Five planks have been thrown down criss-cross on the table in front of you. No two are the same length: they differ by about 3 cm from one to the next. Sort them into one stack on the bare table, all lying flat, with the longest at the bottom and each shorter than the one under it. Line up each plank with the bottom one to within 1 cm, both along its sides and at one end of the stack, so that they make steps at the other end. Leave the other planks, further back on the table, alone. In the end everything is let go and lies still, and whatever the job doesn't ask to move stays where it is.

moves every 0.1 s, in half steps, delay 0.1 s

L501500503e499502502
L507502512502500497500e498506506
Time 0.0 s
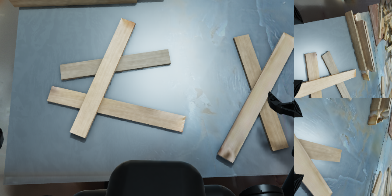C576 R610717316466558574590498544094e592709203 L393686280527558577594503465095e404679163

L514506523504502493500e496512514
L520508535507504490500e493518522
L529508547508504488500e490524530
L538510556509504487500e489528536
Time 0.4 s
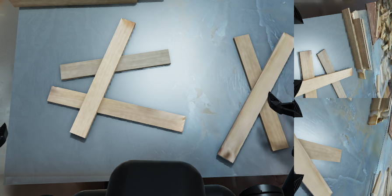C576 R610717316466558574590498544094e592709203 L395687285530554579593500464095e403681166

L547510564511504483500e487532542
L555510569510506480500e487532549
L564510575508506481500e485532557
L571510577508508481500e483532563
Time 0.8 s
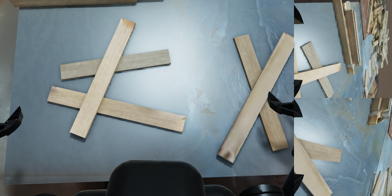C576 R610717316466558574590498544094e592709203 L405689298538544581592492462095e401688174

L583512578505510482500e485530567
L590512578502508482500e485526571
L597512575501508484500e485522574
L600516570498510484500e486518577
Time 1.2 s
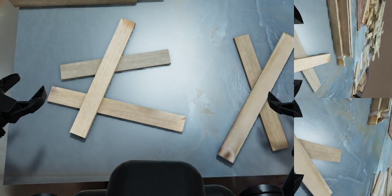C576 R610717316466558574590498544094e592709203 L421692314546537581589482458095e397693188

L604520563496510488500e485514578
L605524554493510493500e487508579
L605530544491510496500e487502579
L599536538487508501500e486496577
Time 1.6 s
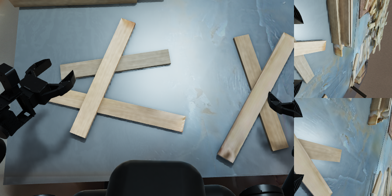C576 R610717316466558574590498544094e592709203 L442696327553537576585474454095e395695203

L593544529485508505500e487492575
L582548520486508507500e489486569
L569556511483504511500e489482564
L556562503483502515500e490480560
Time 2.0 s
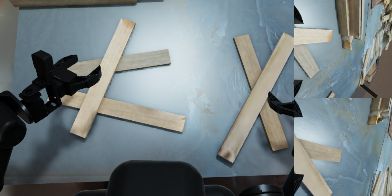C576 R610717316466558574590498544094e592709203 L459706332554547570584472454095e392694218

L542566498482502520500e490478556
L528568494483500522500e491474551
L513568492483500522500e489474546
L500566488485498523500e490474537
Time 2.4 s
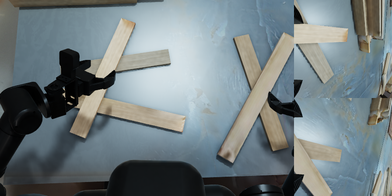C576 R610717316466558574590498544094e592709203 L466720332546562563588479457095e390689228

L486562489486496525500e489474531
L481558485488496523500e491476525
L474552485489496521500e491478521
L471544486490496520500e494480517
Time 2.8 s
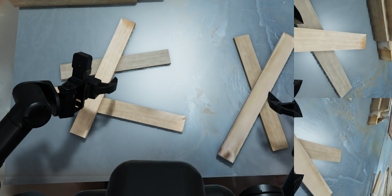C576 R610717316466558574590498544094e592709203 L463733329532575558592490461095e388684235

L470536490494496517500e493482515
L475528491493496515500e495484511
L479522491495496511500e497490508
L488512497498498506500e498494503
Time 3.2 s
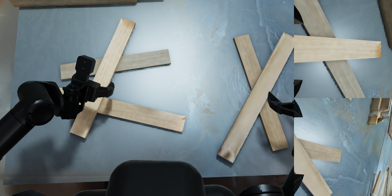C576 R610717316466558574590498544094e592709203 L457740327521581554594500465095e387681238

L494506498e499496502
hold
hold
hold
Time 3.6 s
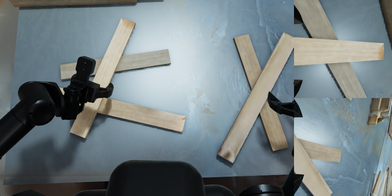C576 R610717316466558574590498544094e590709203 L457740326520582554594501465095e387680238

hold
R500506500500508500500 L500508500
R499512502500516500500 L500516500
R494520501499524502500 L499524497
R493524503499530502500 L502528497
R491526503502532501500e453510484 L503530495497500501500
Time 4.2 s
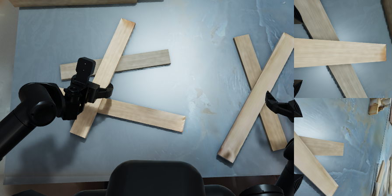C576 R611720317477558578595498530094e585711202 L456743327519581555594501465095e387681237

R488524504502532501500e453508484 L503530495
R491520496499520502500 L502520497
R490518501501520503500 L502510497498502499488
R499524502500532500500 L503506499500502500488
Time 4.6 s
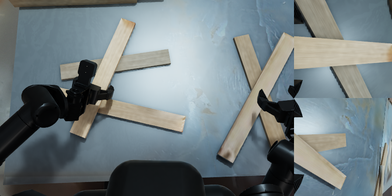C576 R611726317496558582600498507094e576713200 L457748326520582553594500465093e388682237

R488516504501520503500e476502494 L500504500500500500490
R487512506501520503500e493498486 L501502498500500500475
R501522498498528499500 L501502498500500500479
R488520500502520501500 L501500498500500500484
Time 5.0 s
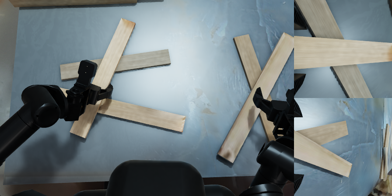C576 R610729318512557581599499487094e570714199 L456749326520582554594501465069e388682237

R494518498500518500500 L501498498500500500476
R498520499499522502500 L502498501500500500482
R493520500501522503500 L499498502500500500486
R496516499499514502500 L500498500500500500486
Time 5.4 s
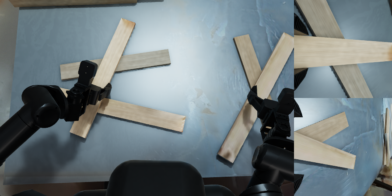C576 R610733318524557579596499471094e569713197 L456749326520582553594501465061e388682237

R496512499499508502500 L500492500500500500486
R497508501500510500500e506498494 L500486500
R496510499500510500500 L501482503
R496512499500508500500 L499482504
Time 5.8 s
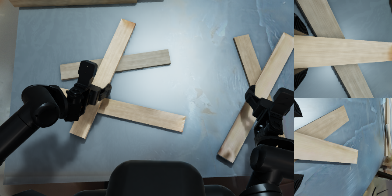C576 R609734318529557577594499465094e569713196 L457748325520583553594500465061e388682237

R496510499499508502500 L499484504
R496510499499508502500 L499484504
R497508501500506500500 L501484503
R496508502500506500500e513496494 L501486503
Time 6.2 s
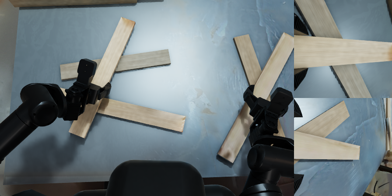C576 R609736318534557575591499459094e569713196 L457745326520583553594500465061e387681238

R497508501e520496491 L501490503
R498508499500504500500 L499490504
R498506499 L499488502
R496508499499504502500e517496496 L499488502
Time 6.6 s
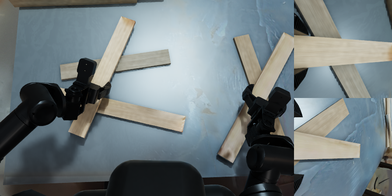C576 R609737318536557574590500456094e571712195 L457744326520583553594500465061e387681238

R500506500500506500500e525494495 L501488503
R500508500498506499500 L501488503
R497508498499506502500 L501488503
R494506501e519496496 L499488504
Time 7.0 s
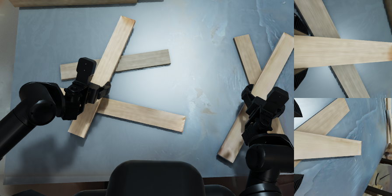C576 R609738318540557572588499452094e573712194 L457743325520583553594500465061e387681238

R497506501500504500500e530492494 L499488504
R501508498498506499500 L499488504
R496506499 L499490502
R496502502e519494496 L499492502
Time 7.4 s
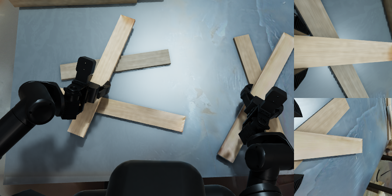C576 R609739318542557570586500449094e575711194 L457741326520583553594500465061e387680238

Re522494495 L501494503
R501504498 L501496503
L501496503
hold
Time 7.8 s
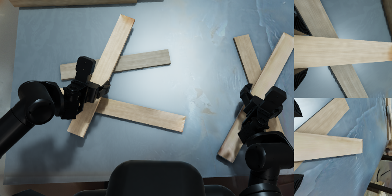C576 R609739318542557570586500448094e577711194 L456741326519582553594501465061e387680238

hold
hold
hold
hold
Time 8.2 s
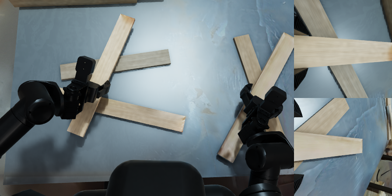C576 R609739318542557570586500448094e577711194 L456741326519582553594501465061e387680238

hold
L488486500e495494497
L461448501497496498490e482478491
L430404498497494498490e470458483
L414366497e464444474
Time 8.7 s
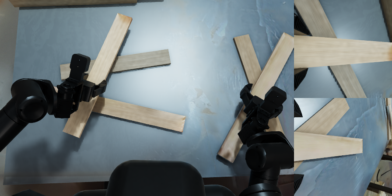C576 R609739318542557570586500448094e578711194 L452734325520583551594498466061e385677237

L422354485e464440472
L440370478506502502490e471448474
L463414483506504502490e481466481
L483466494e493486493
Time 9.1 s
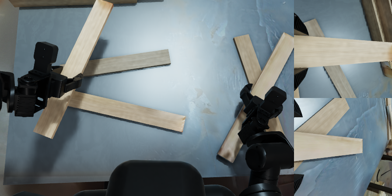C576 R609739318542557570586500448094e578711194 L439707321521582553594499465061e378667232

L495496497
hold
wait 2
R498516499
R499532497
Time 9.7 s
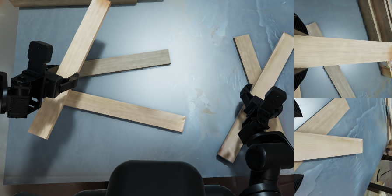C576 R609740318542557571586500448094e579710193 L437705321521582553594499465061e377665231

R499538494e529486485
R498532496e539484487
R498522496499498497489
R497514498498500499489
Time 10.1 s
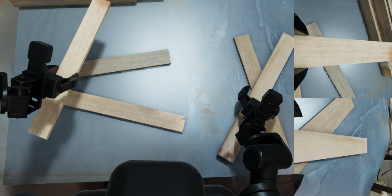C576 R609746317542557571586500448093e583708191 L437705321521582553594499465061e377665231

R500504500500500500471
R501498503500500500475e538486501
R502496501500500500466e546484499
R501498498498498499476
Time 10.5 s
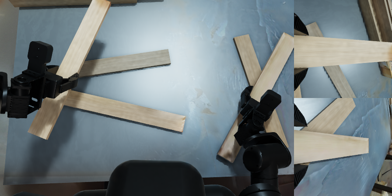C576 R609746317543557570585500448065e586707191 L437705321520582553594499465061e377665231

R497488498500500500486
R498474499500500500486
R502458501501500498486e524490504
R507446504e529490507
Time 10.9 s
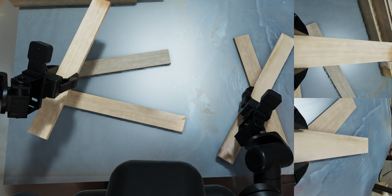C576 R608744317542558570586499448061e589706191 L437705321520582553594499465061e377665231

R504464505
R502482504
R502492504
R502492504
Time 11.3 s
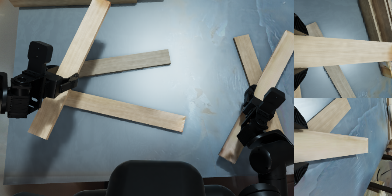C576 R608739317543557570586499448061e592705191 L437705321520582553594499465061e377665231

R502492504
R502492504
R502494504
R502496501
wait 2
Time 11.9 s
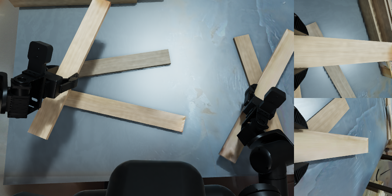C576 R609738317543557570586499448061e592705192 L437705321520582553594499465061e377665231

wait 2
R493498507502496501490e503498502
R470488524506486499490e515496507
R437474545511472498490e528492516
R398464562516458498490e539488525
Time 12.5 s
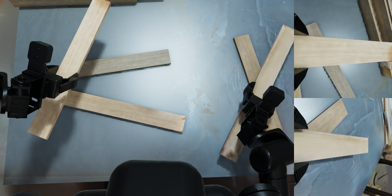C576 R605736320538554575589500455061e594704193 L437705321520582553594499465061e377665231

R368456564517446496490e548484533
R338456555518436495490e556478539
R315460532519426493490e561470542
R298474500514418493490e564462544
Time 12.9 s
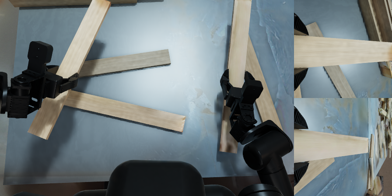C576 R576727332505543590600500495061e605700199 L437705321520582553594499465061e377665231

R295490460508416491490e563456546
R303504422504412491490e562450548
R321522383499412490490e559444545
R352536354496414488490e554440542
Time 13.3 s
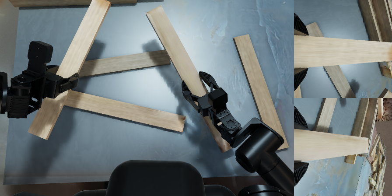C576 R535726322452539578583492555061e618690209 L437705321520582553594499465061e377665231

R386548330490418489490e549438539
R425550325487424487490e541438536
R458550330485434486490e534442532
R482542345484444487490e528448527
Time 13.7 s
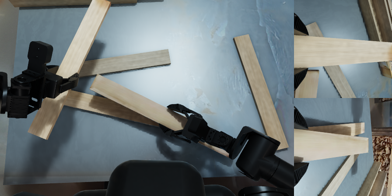C576 R514735288421550537538492592061e627678216 L437705321520582553594499465061e377665231

R498534367485454490490e520456520
R507522402488466492490e515466514
R508512441492482497490e509480508
R503502478497494501490e503492502
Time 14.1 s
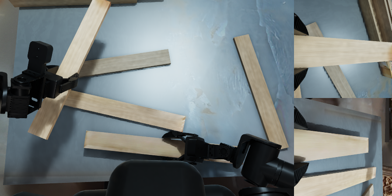C576 R514741264418557508509499600061e631670220 L437705321520582553594499465061e377665231

R500502493
hold
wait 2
R498518499
R497534498
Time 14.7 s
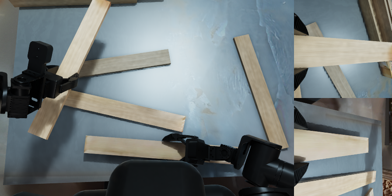C576 R514742262418557506507499600061e631669220 L437705321520582553594499465061e377665231

R497534498
R496528499
R497520501
R500514500
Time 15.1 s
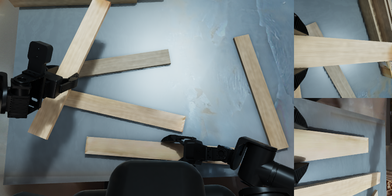C576 R513748262418557506507500600061e629674218 L437705321520582553594499465061e377665231

R500506500
R500504500
R500504500498500499514
R500502500498500499514
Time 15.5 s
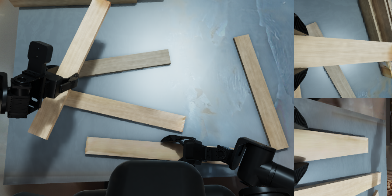C576 R513749262418557506507500600062e629675218 L437705321520582553594499465061e377665231

R491490511498502499532
R481478519499504497526
R466474538501504496517
R453478550501504496507
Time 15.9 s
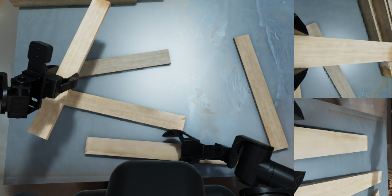C576 R511748264419559506509501600090e627678219 L437705321520582553594499465061e377665231

R460482543501504496500
R459488540501504496500
R453492546499504494500
R450490551501506496500
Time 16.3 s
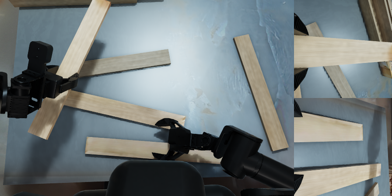C576 R502745273422562509512501599095e620689223 L437705321520582553594499465061e377665231

R452492552502506494500
R452496552500506493500
R452494552499504494500
R456498550499504494500
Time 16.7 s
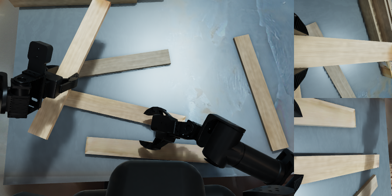C576 R492744283425565512516501599095e607699232 L437705321520582553594499465061e377665231

R460500548500504493500
R463500538499504494500
R470500531501504496500
R486502517
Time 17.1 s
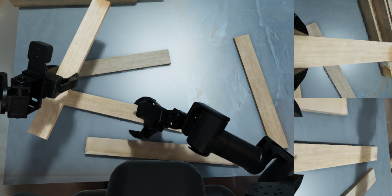C576 R484743292428568514519501598095e596704241 L437705321520582553594499465061e377665231

R489502514
R487504516498502496500
R487502516
R490500512
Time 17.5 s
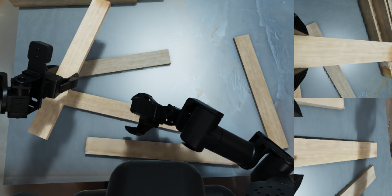C576 R480743296429569514520500598095e592705245 L437705321520582553594499465061e377665231

R493504510
R493504507499502497500
R493502507
R493502507
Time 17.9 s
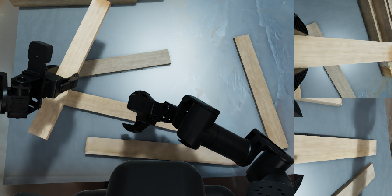C576 R479743297430570515521500598095e589706246 L437705321520582553594499465061e377665231

R495504508
R497502505
hold
hold
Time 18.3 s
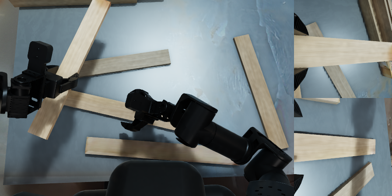C576 R478743299430570515521500598095e588706248 L437705321520582553594499465061e377665231

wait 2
R501520503499500497500
R502536504
R502538501
R504536501
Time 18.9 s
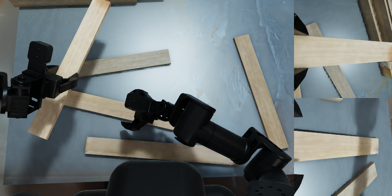C576 R478747299431571515521500598095e588706247 L437705321520582553594499465061e377665231

R503524499498502499489
R503514499498502499489
R501504498500500500470
R500502500500500500475
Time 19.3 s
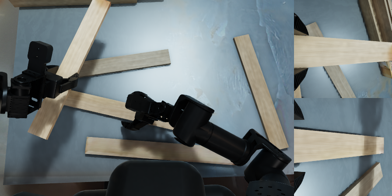C576 R478751299431571515522501598085e588706246 L437705321520582553594499465061e377665231

R501500498500500500466
R501498498500500500476
R506480494500500500486
R514462490500500500486
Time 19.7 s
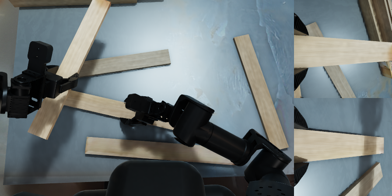C576 R479751299432571515522501598061e589706246 L437705321520582553594499465061e377665231

R529456478502498501486
R542458468502496501490
R541470467
R541476467501496503490
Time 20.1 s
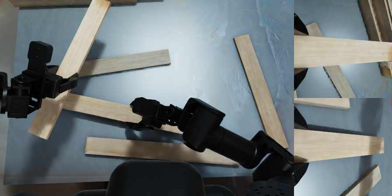C576 R485744294432572514520500598061e595704244 L437705321520582553594499465061e377665231

R551484459501494503490
R556486458500494500490
R554488457500494500490
R553490456
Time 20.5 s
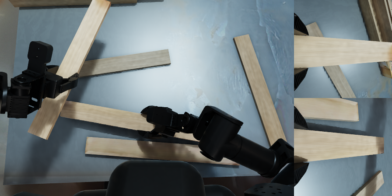C576 R497741285431572511516500599061e608697236 L437705321520582553594499465061e377665231

R555496452500496500490
R555496452499494502490
R555496455502494501490
R557498456500494500490
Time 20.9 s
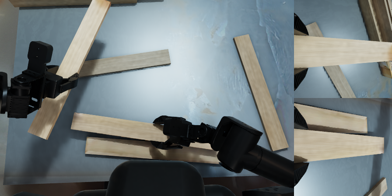C576 R508741276431572509513500599061e619688228 L437705321520582553594499465061e377665231

R554500454
R551502462500496500490
R542504465
R535502472500496500490
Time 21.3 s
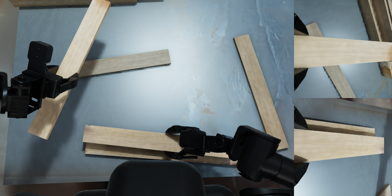C576 R518742268430572506510501600061e630673222 L437705321520582553594499465061e377665231

R519502481
R515504488
R515504488
R515506488
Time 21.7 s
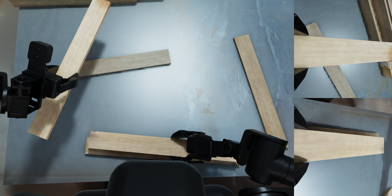C576 R523742264430572505508501600061e633664222 L437705321520582553594499465061e377665231

R511506490
R507502493500498500490
R509502494
R506502494
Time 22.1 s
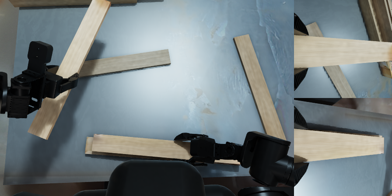C576 R525744262431572505508501600061e634660223 L437705321520582553594499465061e377665231

R506502494
R506500494
R505500496
hold
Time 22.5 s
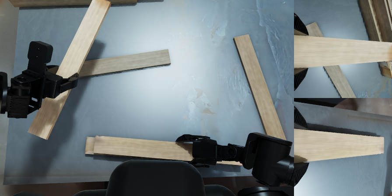C576 R527745261431572505507501600061e635657224 L437705321520582553594499465061e377665231

hold
R497496501
R497496501
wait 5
R497504498502498501490
R495510497
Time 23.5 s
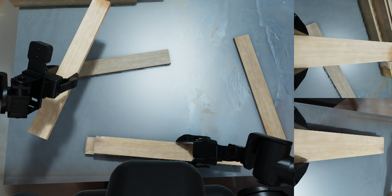C576 R527744261430572505507500600061e635657224 L437705321520582553594499465061e377665231

R498514496
R501514498
R502510501
R502508501
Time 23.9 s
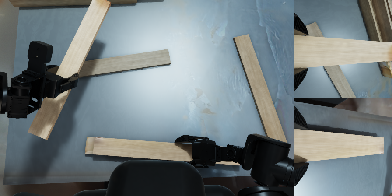C576 R526746261430571505507500600061e634659223 L437705321520582553594499465061e377665231

R502506501500498500514
R501504498500498500513
R502502501500500500532
R503504499500500500526
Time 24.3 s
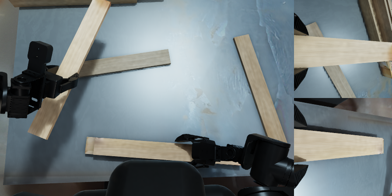C576 R526746261429571504506500600076e634659223 L437705321520582553594499465061e377665231

R503492499498500499518
R503478499498500499508
R501460503
R502456501
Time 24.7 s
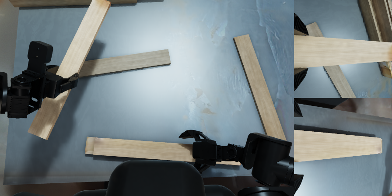C576 R526743261430571504506501600095e635657224 L437705321520582553594499465061e377665231

R500472500
R498492499
hold
hold
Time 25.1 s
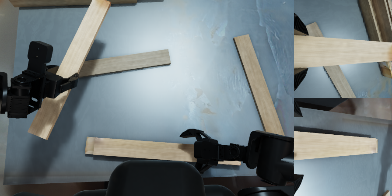C576 R526739261430571504506501600095e636651227 L437705321520582553594499465061e377665231

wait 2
R501500513503502499500e499504497
R506502547508508498500e498520492
R514502595514518497500e496542481
R530500641518530498500e490562472
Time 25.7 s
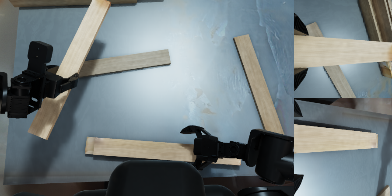C576 R527739267430571509510497599095e635654226 L437705321520582553594499465061e377665231

R553490675521542497500e483574463
R585484691521552497500e474584455
R623478689517560499500e466590449
R661480671509568501500e456590447
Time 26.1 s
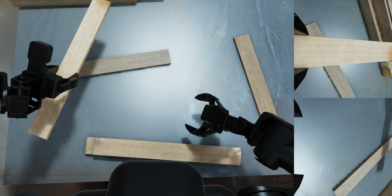C576 R540737302440569539540483590095e631670218 L437705321520582553594499465061e377665231

R690486638501574506500e448586447
R705498595498576511500e442578446
R707514549494574513500e440568449
R690530504487568516500e441558455
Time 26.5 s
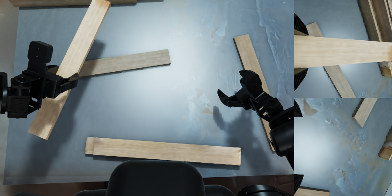C576 R578736327464567565580486558095e620686207 L437705321520582553594499465061e377665231

R657534478487556516500e447544463
R615532470490542512500e458532473
R567522477493526507500e475518484
R525508490498510503500e492506495
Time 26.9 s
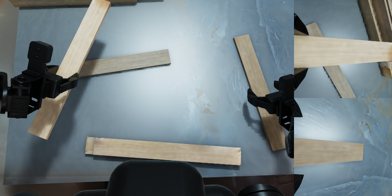C576 R607743323482571569596498527095e611695200 L437705321520582553594499465061e377665231

R506500499
hold
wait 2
L508506498500504500490e502504504
L532520495500510500490e507510512
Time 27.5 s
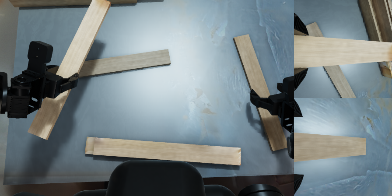C576 R609743322484571569597499524095e610696200 L437705321521582553593500464061e378666232

L569540485498522499490e513520520
L606556473497534498490e520528532
L630564461498542496490e527534539
L651566443499550497490e534538543
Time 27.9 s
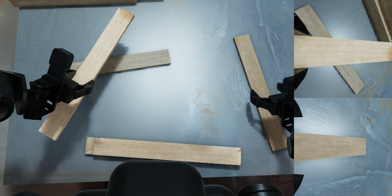C576 R609743322484571569597499524095e610696200 L452714317530582548586499449061e381669236

L664564423499558497490e539536549
L670558403499564497490e543534554
L660552387501568498490e546530554
L648544372501570498490e548524555
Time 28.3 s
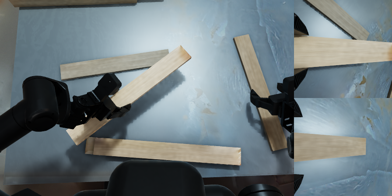C576 R609743322484571569597499524095e610696200 L485727301548582532558498418061e389677246

L626536365502566501490e547518552
L602528368502562501490e547514549
L575522377502556501490e540508541
L551518395503548502490e533504533
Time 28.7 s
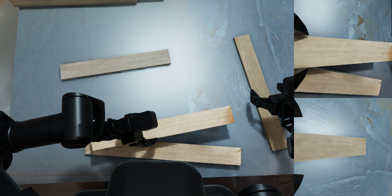C576 R609743322484571569597499524095e610696200 L509734276557582508516499401061e398680255

L533512419502536501490e525502524
L517506452502520501490e515500514
L509502479502508501490e507500507
L503500495
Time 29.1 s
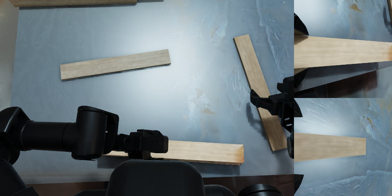C576 R609743322484571569597499524095e610696200 L514737262557582497495500400061e402681260

L501498498
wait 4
L504510498499502497490
L507522497
L501530496
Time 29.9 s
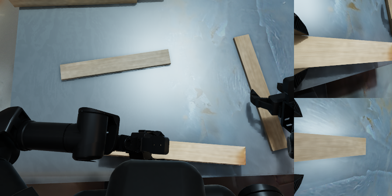C576 R609743322484571569597499524095e610696200 L515738262558582497493501400061e402681260

L501526496
L502520497
L501516498
L501514498
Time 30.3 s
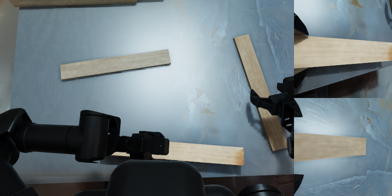C576 R609743322484571569597499524095e610696200 L516742262558582497493501400061e402682259

L499510497
L499506497
L500504500498500499514
L500504500498500499513
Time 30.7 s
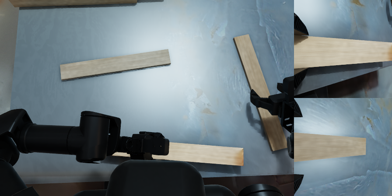C576 R609743322484571569597499524095e610696200 L516743261558581496493500400062e402682259

L497504501500500500532
L496504499500500500526
L498490499500500500518
L500476500500500500507
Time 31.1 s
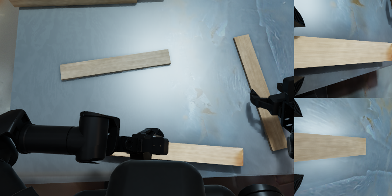C576 R609743322484571569597499524095e610696200 L515743261558581496493500400093e402682259

L503468502
L502468504
L502468501
L502476501
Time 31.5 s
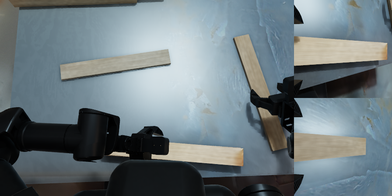C576 R609743322484571569597499524095e610696200 L515738261558581496493500400095e402681260

L503488502
hold
hold
hold
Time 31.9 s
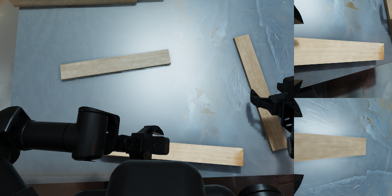C576 R609743322484571569597499524095e610696200 L516735261558581496493500400095e403681260

L503500509498498499500e502500501
L510498533498494496500e502502501
L519496567497488491500e501502498
L523496601496484488500e501504498
L518496631497480486500e502506497
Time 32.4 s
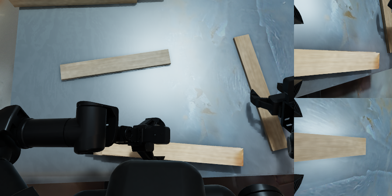C576 R609743322484571569597499524095e610696200 L519735270562578497498498400095e403681260

L507492655499480483500e501506496
L486494668500480481500e498506492
L465496675502480482500e498508492
L438502672503484488500e500508493
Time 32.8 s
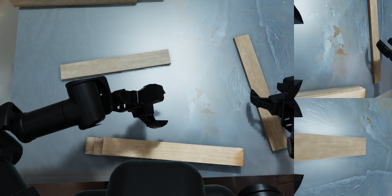C576 R609743322484571569597499524095e610696200 L519732302572570506510497401095e403682260

L415508660505486492500e500508493
L399514642506490494500e500508493
L384526616504494501500e500508493
L377534590501496506500e500506493
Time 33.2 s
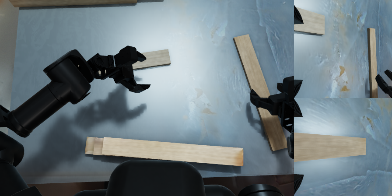C576 R609743322484571569597499524095e610696200 L499734335575565514517501401095e403684258

L380538563498498506500e499506494
L389540542497500508500e499506494
L404538523497500508500e499506494
L429530511496500507500e501504496
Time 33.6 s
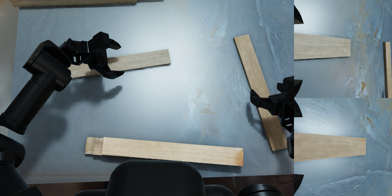C576 R609743322484571569597499524095e610696200 L477741345571569513516501401095e403685257

L457520503e501502498
L483508501e500502500
L497504498
L498504499
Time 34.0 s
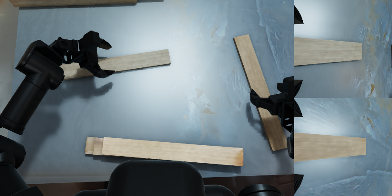C576 R609743322484571569597499524095e610696200 L471743345570570512517500401095e403685257

hold
hold
hold
R502518501
R504536501
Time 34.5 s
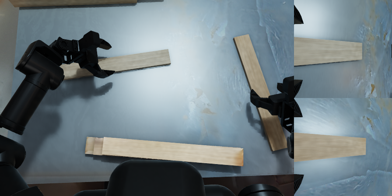C576 R609743323484570569597499524095e610696199 L471743345570571512516500401095e403685257

R502542497
R502536497
R501524498498500499489
R499514497498500499489
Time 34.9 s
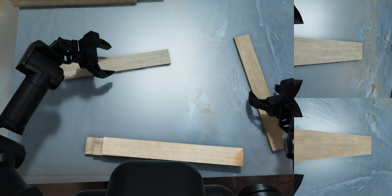C576 R609751322484571569597499524093e609696199 L471744345570571512516500401095e403685257

R498504499500500500470
R500502500500500500475
R500500500500500500466
R500498500500500500476
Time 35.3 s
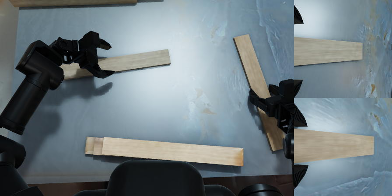C576 R609751322484571569597499524065e609696199 L471744345570571512516500401095e403685257

R499478502500498500485
R499456502500498500486
R502436504503500499486
R501426506
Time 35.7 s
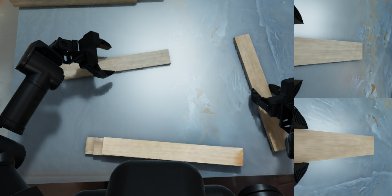C576 R609747322483572568597500524061e610696199 L471744345570571512516500401095e403685257

R501450506
R502476508
R501494503
R501496503
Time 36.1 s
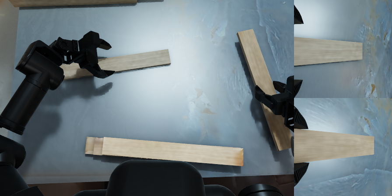C576 R609739322483571569597500524061e611695200 L471744345570571512516500401095e403685257

R501496503
R501496503
R501496503
R501496503
R499496502
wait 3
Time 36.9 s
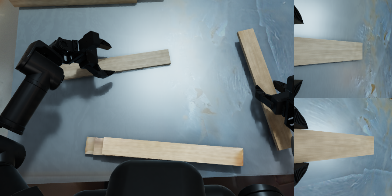C576 R609739322483571569597500524061e612694200 L471744345570571512516500401095e403685257

hold
R479496499501490496490e507494500
R421486489502466489490e522476493
R337484461501434484490e540452486
R261490409498408484490e551434483
R218496343494390491490e554424487
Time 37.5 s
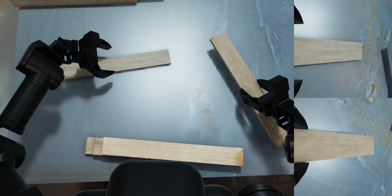C576 R580735315463572559578489562061e618687198 L471744345570571512516500401095e403685257

R325504384494432498490e530454494
R340498350491434503490e528454497
R316482292488416507490e536440504
R362484339489440510490e522460503
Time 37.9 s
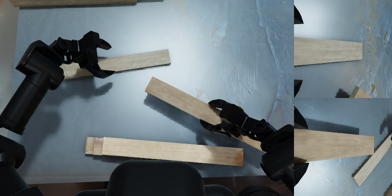C576 R545733288440574531538493592061e624677198 L471744345570571512516500401095e403685257

R416482372490458508490e516470505
R438482390491464506490e515474507
R457484427494478506490e506486502
R494500484
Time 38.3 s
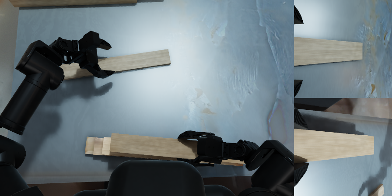C576 R526729261430571505507500600061e628671199 L471744345570571512516500401095e403685257

R498502496
R498502496
R499502497
hold
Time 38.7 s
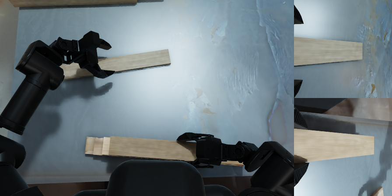C576 R526729261430571505507500600061e628670199 L471744345570571512516500401095e403685257

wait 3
R500514500
R500526500
R501538498497502501490
R500544500
R500538500
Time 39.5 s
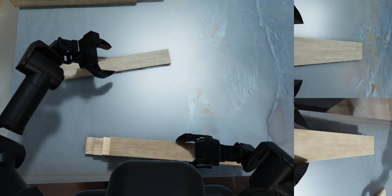C576 R526734261429571505507500600061e628671200 L471744345570571512516500401095e403685257

R500526500
R500516500
R502514501
R502508501
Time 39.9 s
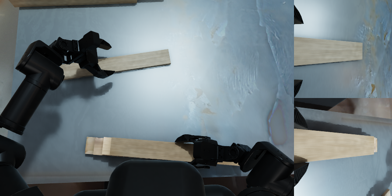C576 R526739261429571505507501600061e628672201 L471744345570571512516500401095e403685257

R502506501
R501502503502500501514
R501502503500500500513
R502502501500500500532
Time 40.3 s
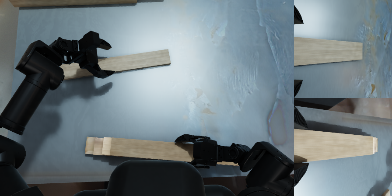C576 R525740261429570505507500600065e628672201 L471744345570571512516500401095e403685257

R503502499500500500526
R505492518498500499518
R505482539498500499507
R506472561
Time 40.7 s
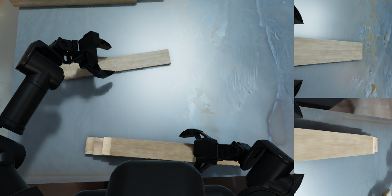C576 R526738264429571504507502600095e628674203 L471744345570571512516500401095e403685257

R509470568
R507472562
R507470562
R506468564e499510549
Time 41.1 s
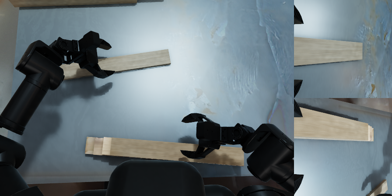C576 R527733276429571503507502600095e627677211 L471744345570571512516500401095e403685257

R506466571
R507480545
R507480545
R506474554
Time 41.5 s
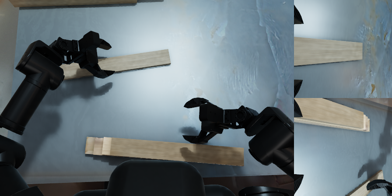C576 R529728285429571504507501600095e627679219 L471744345570571512516500401095e403685257

R506466571
R503478543
R503480543
R506474554
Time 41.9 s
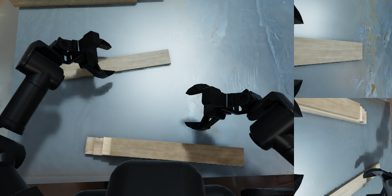C576 R530723296429571504507501600095e625681227 L471744345570571512516500401095e403685257

R507466569
R503478543
R505480544
R507474555
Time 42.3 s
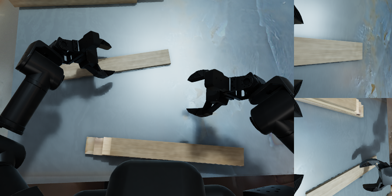C576 R531718306429571504507501600095e623681236 L471744345570571512516500401095e403685257

R509466570
R504480545
R505480544
R504478548
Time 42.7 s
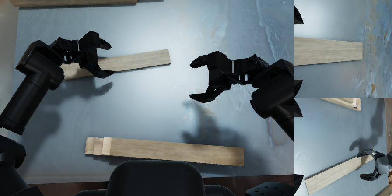C576 R532713316429571504507501600095e620681244 L471744345570571512516500401095e403685257

R507474555
R505480544
R503488525
R501490520
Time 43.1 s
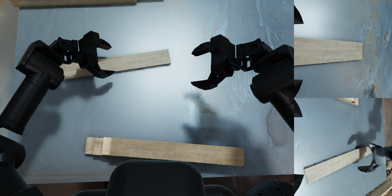C576 R533708325429571504507501600095e617680251 L471744345570571512516500401095e403685257

R501490520
R502490523
R501492517
R500494514
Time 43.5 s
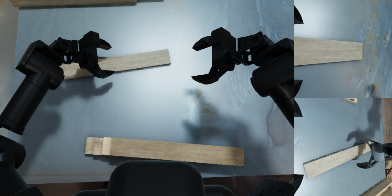C576 R534706329429571504507501600095e616679254 L471744345570571512516500401095e403685257

R501494513
R501496510
R501496510
R501496510
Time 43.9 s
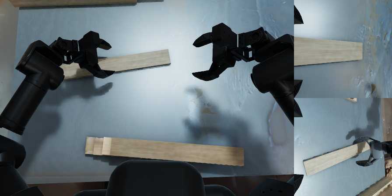C576 R534705331429571504507501600095e615679256 L471744345570571512516500401095e403685257

R501496510
R499498504
hold
hold
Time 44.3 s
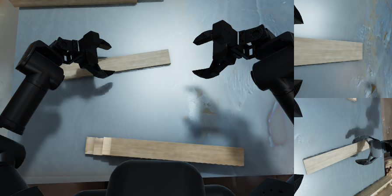C576 R534705332429571504507501600095e615679257 L471744345570571512516500401095e403685257

hold
L500512500
L500524500
L498532499
L500532500
L500530500
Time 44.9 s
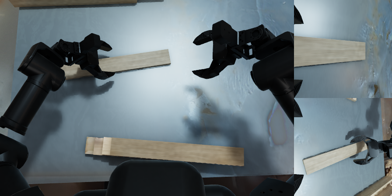C576 R534705332429571504507501600095e615679257 L471748345570570512516500401095e404686257

L500520500499500502488
L497510501499500502488
L499502502500500500470
L499500502500500500475
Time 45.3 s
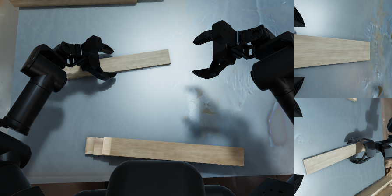C576 R534705332429571504507501600095e615679257 L471752345570571511516500401080e406687257

L500496500500500500466
L500494500500500500477
L500484500500500500485
L499472502500500500485
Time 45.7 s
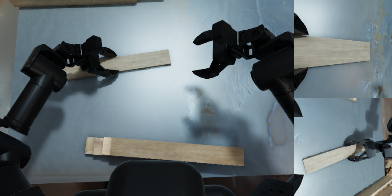C576 R534705332429571504507501600095e615679257 L471751345569571511516499401062e406687257

L499464504501500498485
L501460506
L501462503
L501462503
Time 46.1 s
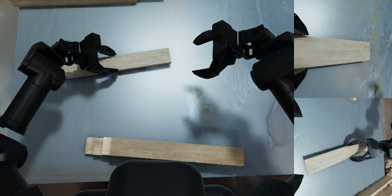C576 R534705332429571504507501600095e615679257 L471746345570571511516499401062e404686257

L499462504
L499462504
L501474506
L501486506
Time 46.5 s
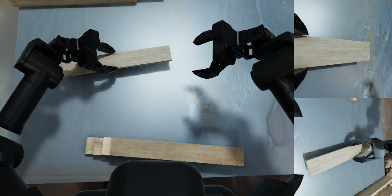C576 R534705332429571504507501600095e615679257 L471740345570571511516499401062e402684257

L501494503
L499494502
L499494502
L501494503
L501496503
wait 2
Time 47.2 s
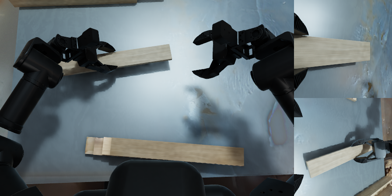C576 R534705332429571504507501600095e615679257 L471739345570571511516499401062e402684257

hold
L511496498e500500500
L540490493502500497490e503502502
L582482484504500491490e508506503
L618476465502500489490e512510503
L645472442500500488490e517512504
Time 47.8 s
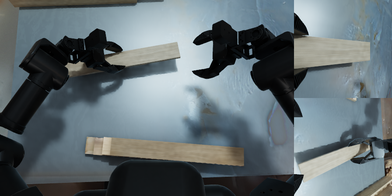C576 R534705332429571504507501600095e615679257 L482736344572568514518500402062e403684257

L660470411498504489490e517514504
L659474379494506491490e519514503
L650476350494510494490e519516503
L631480325496514499490e521516501
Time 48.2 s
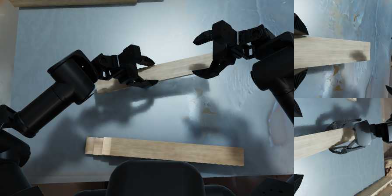C576 R534705332429571504507501600095e615679257 L513730325577563512518497402062e406687258

L606484307497518505490e522516503
L576486302499522509490e521514504
L549488310501524510490e519512503
L525490330503524509490e518512502
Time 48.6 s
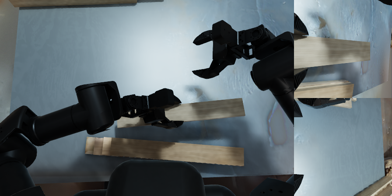C576 R534705332429571504507501600095e615679257 L531728288575567502507495400062e410689259

L509490358507522507490e514510500
L500492393508516505490e512508500
L498494437505510503490e509504501
L500498474e504502501
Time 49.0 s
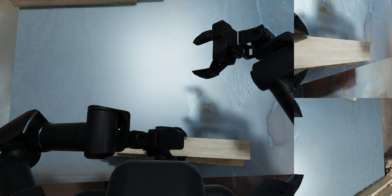C576 R534705332429571504507501600095e615679257 L533726261570571495493500400062e413691259

L502500494
hold
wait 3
L501512498
L501524498
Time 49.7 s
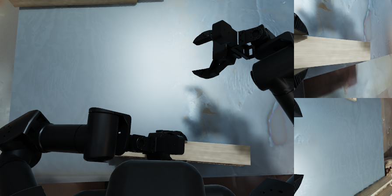C576 R534705332429571504507501600095e615679257 L533726261571571495493500400062e413691259

L498534499
L498534499
L497534498
L497532498
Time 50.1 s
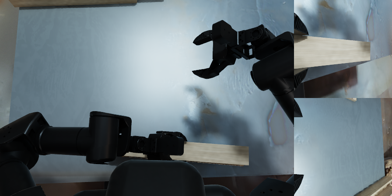C576 R534705332429571504507501600095e615679257 L533731260571571495493501400062e411691258

L498526499
L498518499
L500514500
L497510501
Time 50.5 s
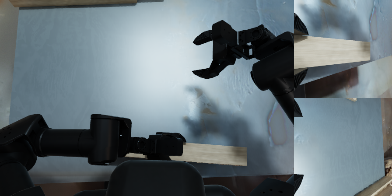C576 R534705332429571504507501600095e615679257 L533736260571571495493500400062e410692257

L497506501
L499504502500500500514
L500504500500500500512
L499502502499500502531
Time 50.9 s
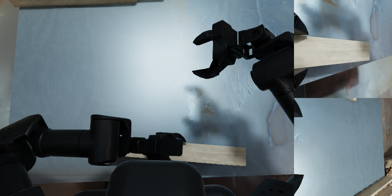C576 R534705332429571504507501600095e615679257 L533736260571570495493500400065e410692257

L497504501499500502526
L498490503500500500518
L496478502500500500507
L494470501
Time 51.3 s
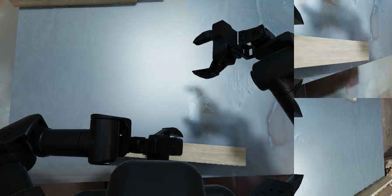C576 R534705332429571504507501600095e615679257 L533735260570571495493500400094e410691257

L494468501
L496468502
L496470502
L496470502
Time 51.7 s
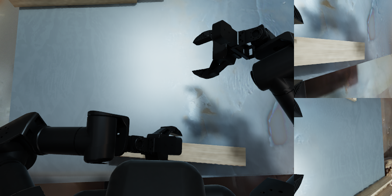C576 R534705332429571504507501600095e615679257 L532730260570571494493499400095e410691258

L497474501
L493474503
L487474501e490478512
L486472503e486474515
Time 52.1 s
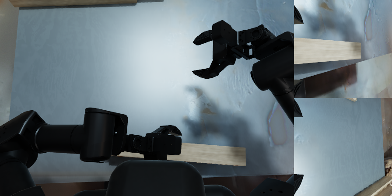C576 R534705332429571504507501600095e615679257 L531724260571571494493499400094e410690259

L485474505
L485474505
L485474505
L485474505
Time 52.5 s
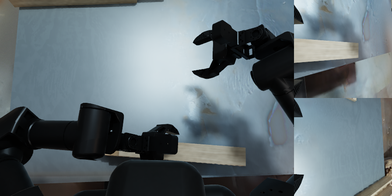C576 R534705332429571504507501600095e615679257 L527718260571571494493499400094e408685261

L488478504e484470514
L493488503e486474510
L496498502
hold
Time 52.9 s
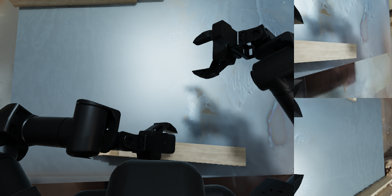C576 R534705332429571504507501600095e615679257 L526715261571570495493500400094e406682263

hold
hold
hold
hold
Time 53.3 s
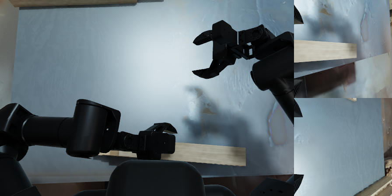C576 R534705332429571504507501600095e615679257 L526715261571571495493500400094e406682263

hold
hold
hold
hold
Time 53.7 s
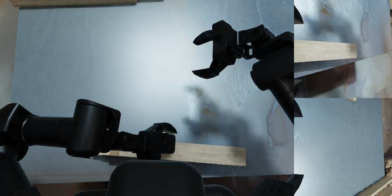C576 R534705332429571504507501600095e615679257 L526715261571571495493500400094e406682263

hold
hold
hold
hold
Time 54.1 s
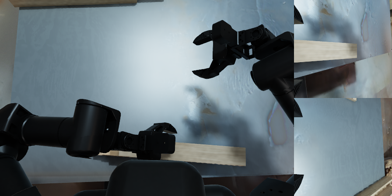C576 R534705332429571504507501600095e615679257 L526715261570571495493500400094e406682263

done
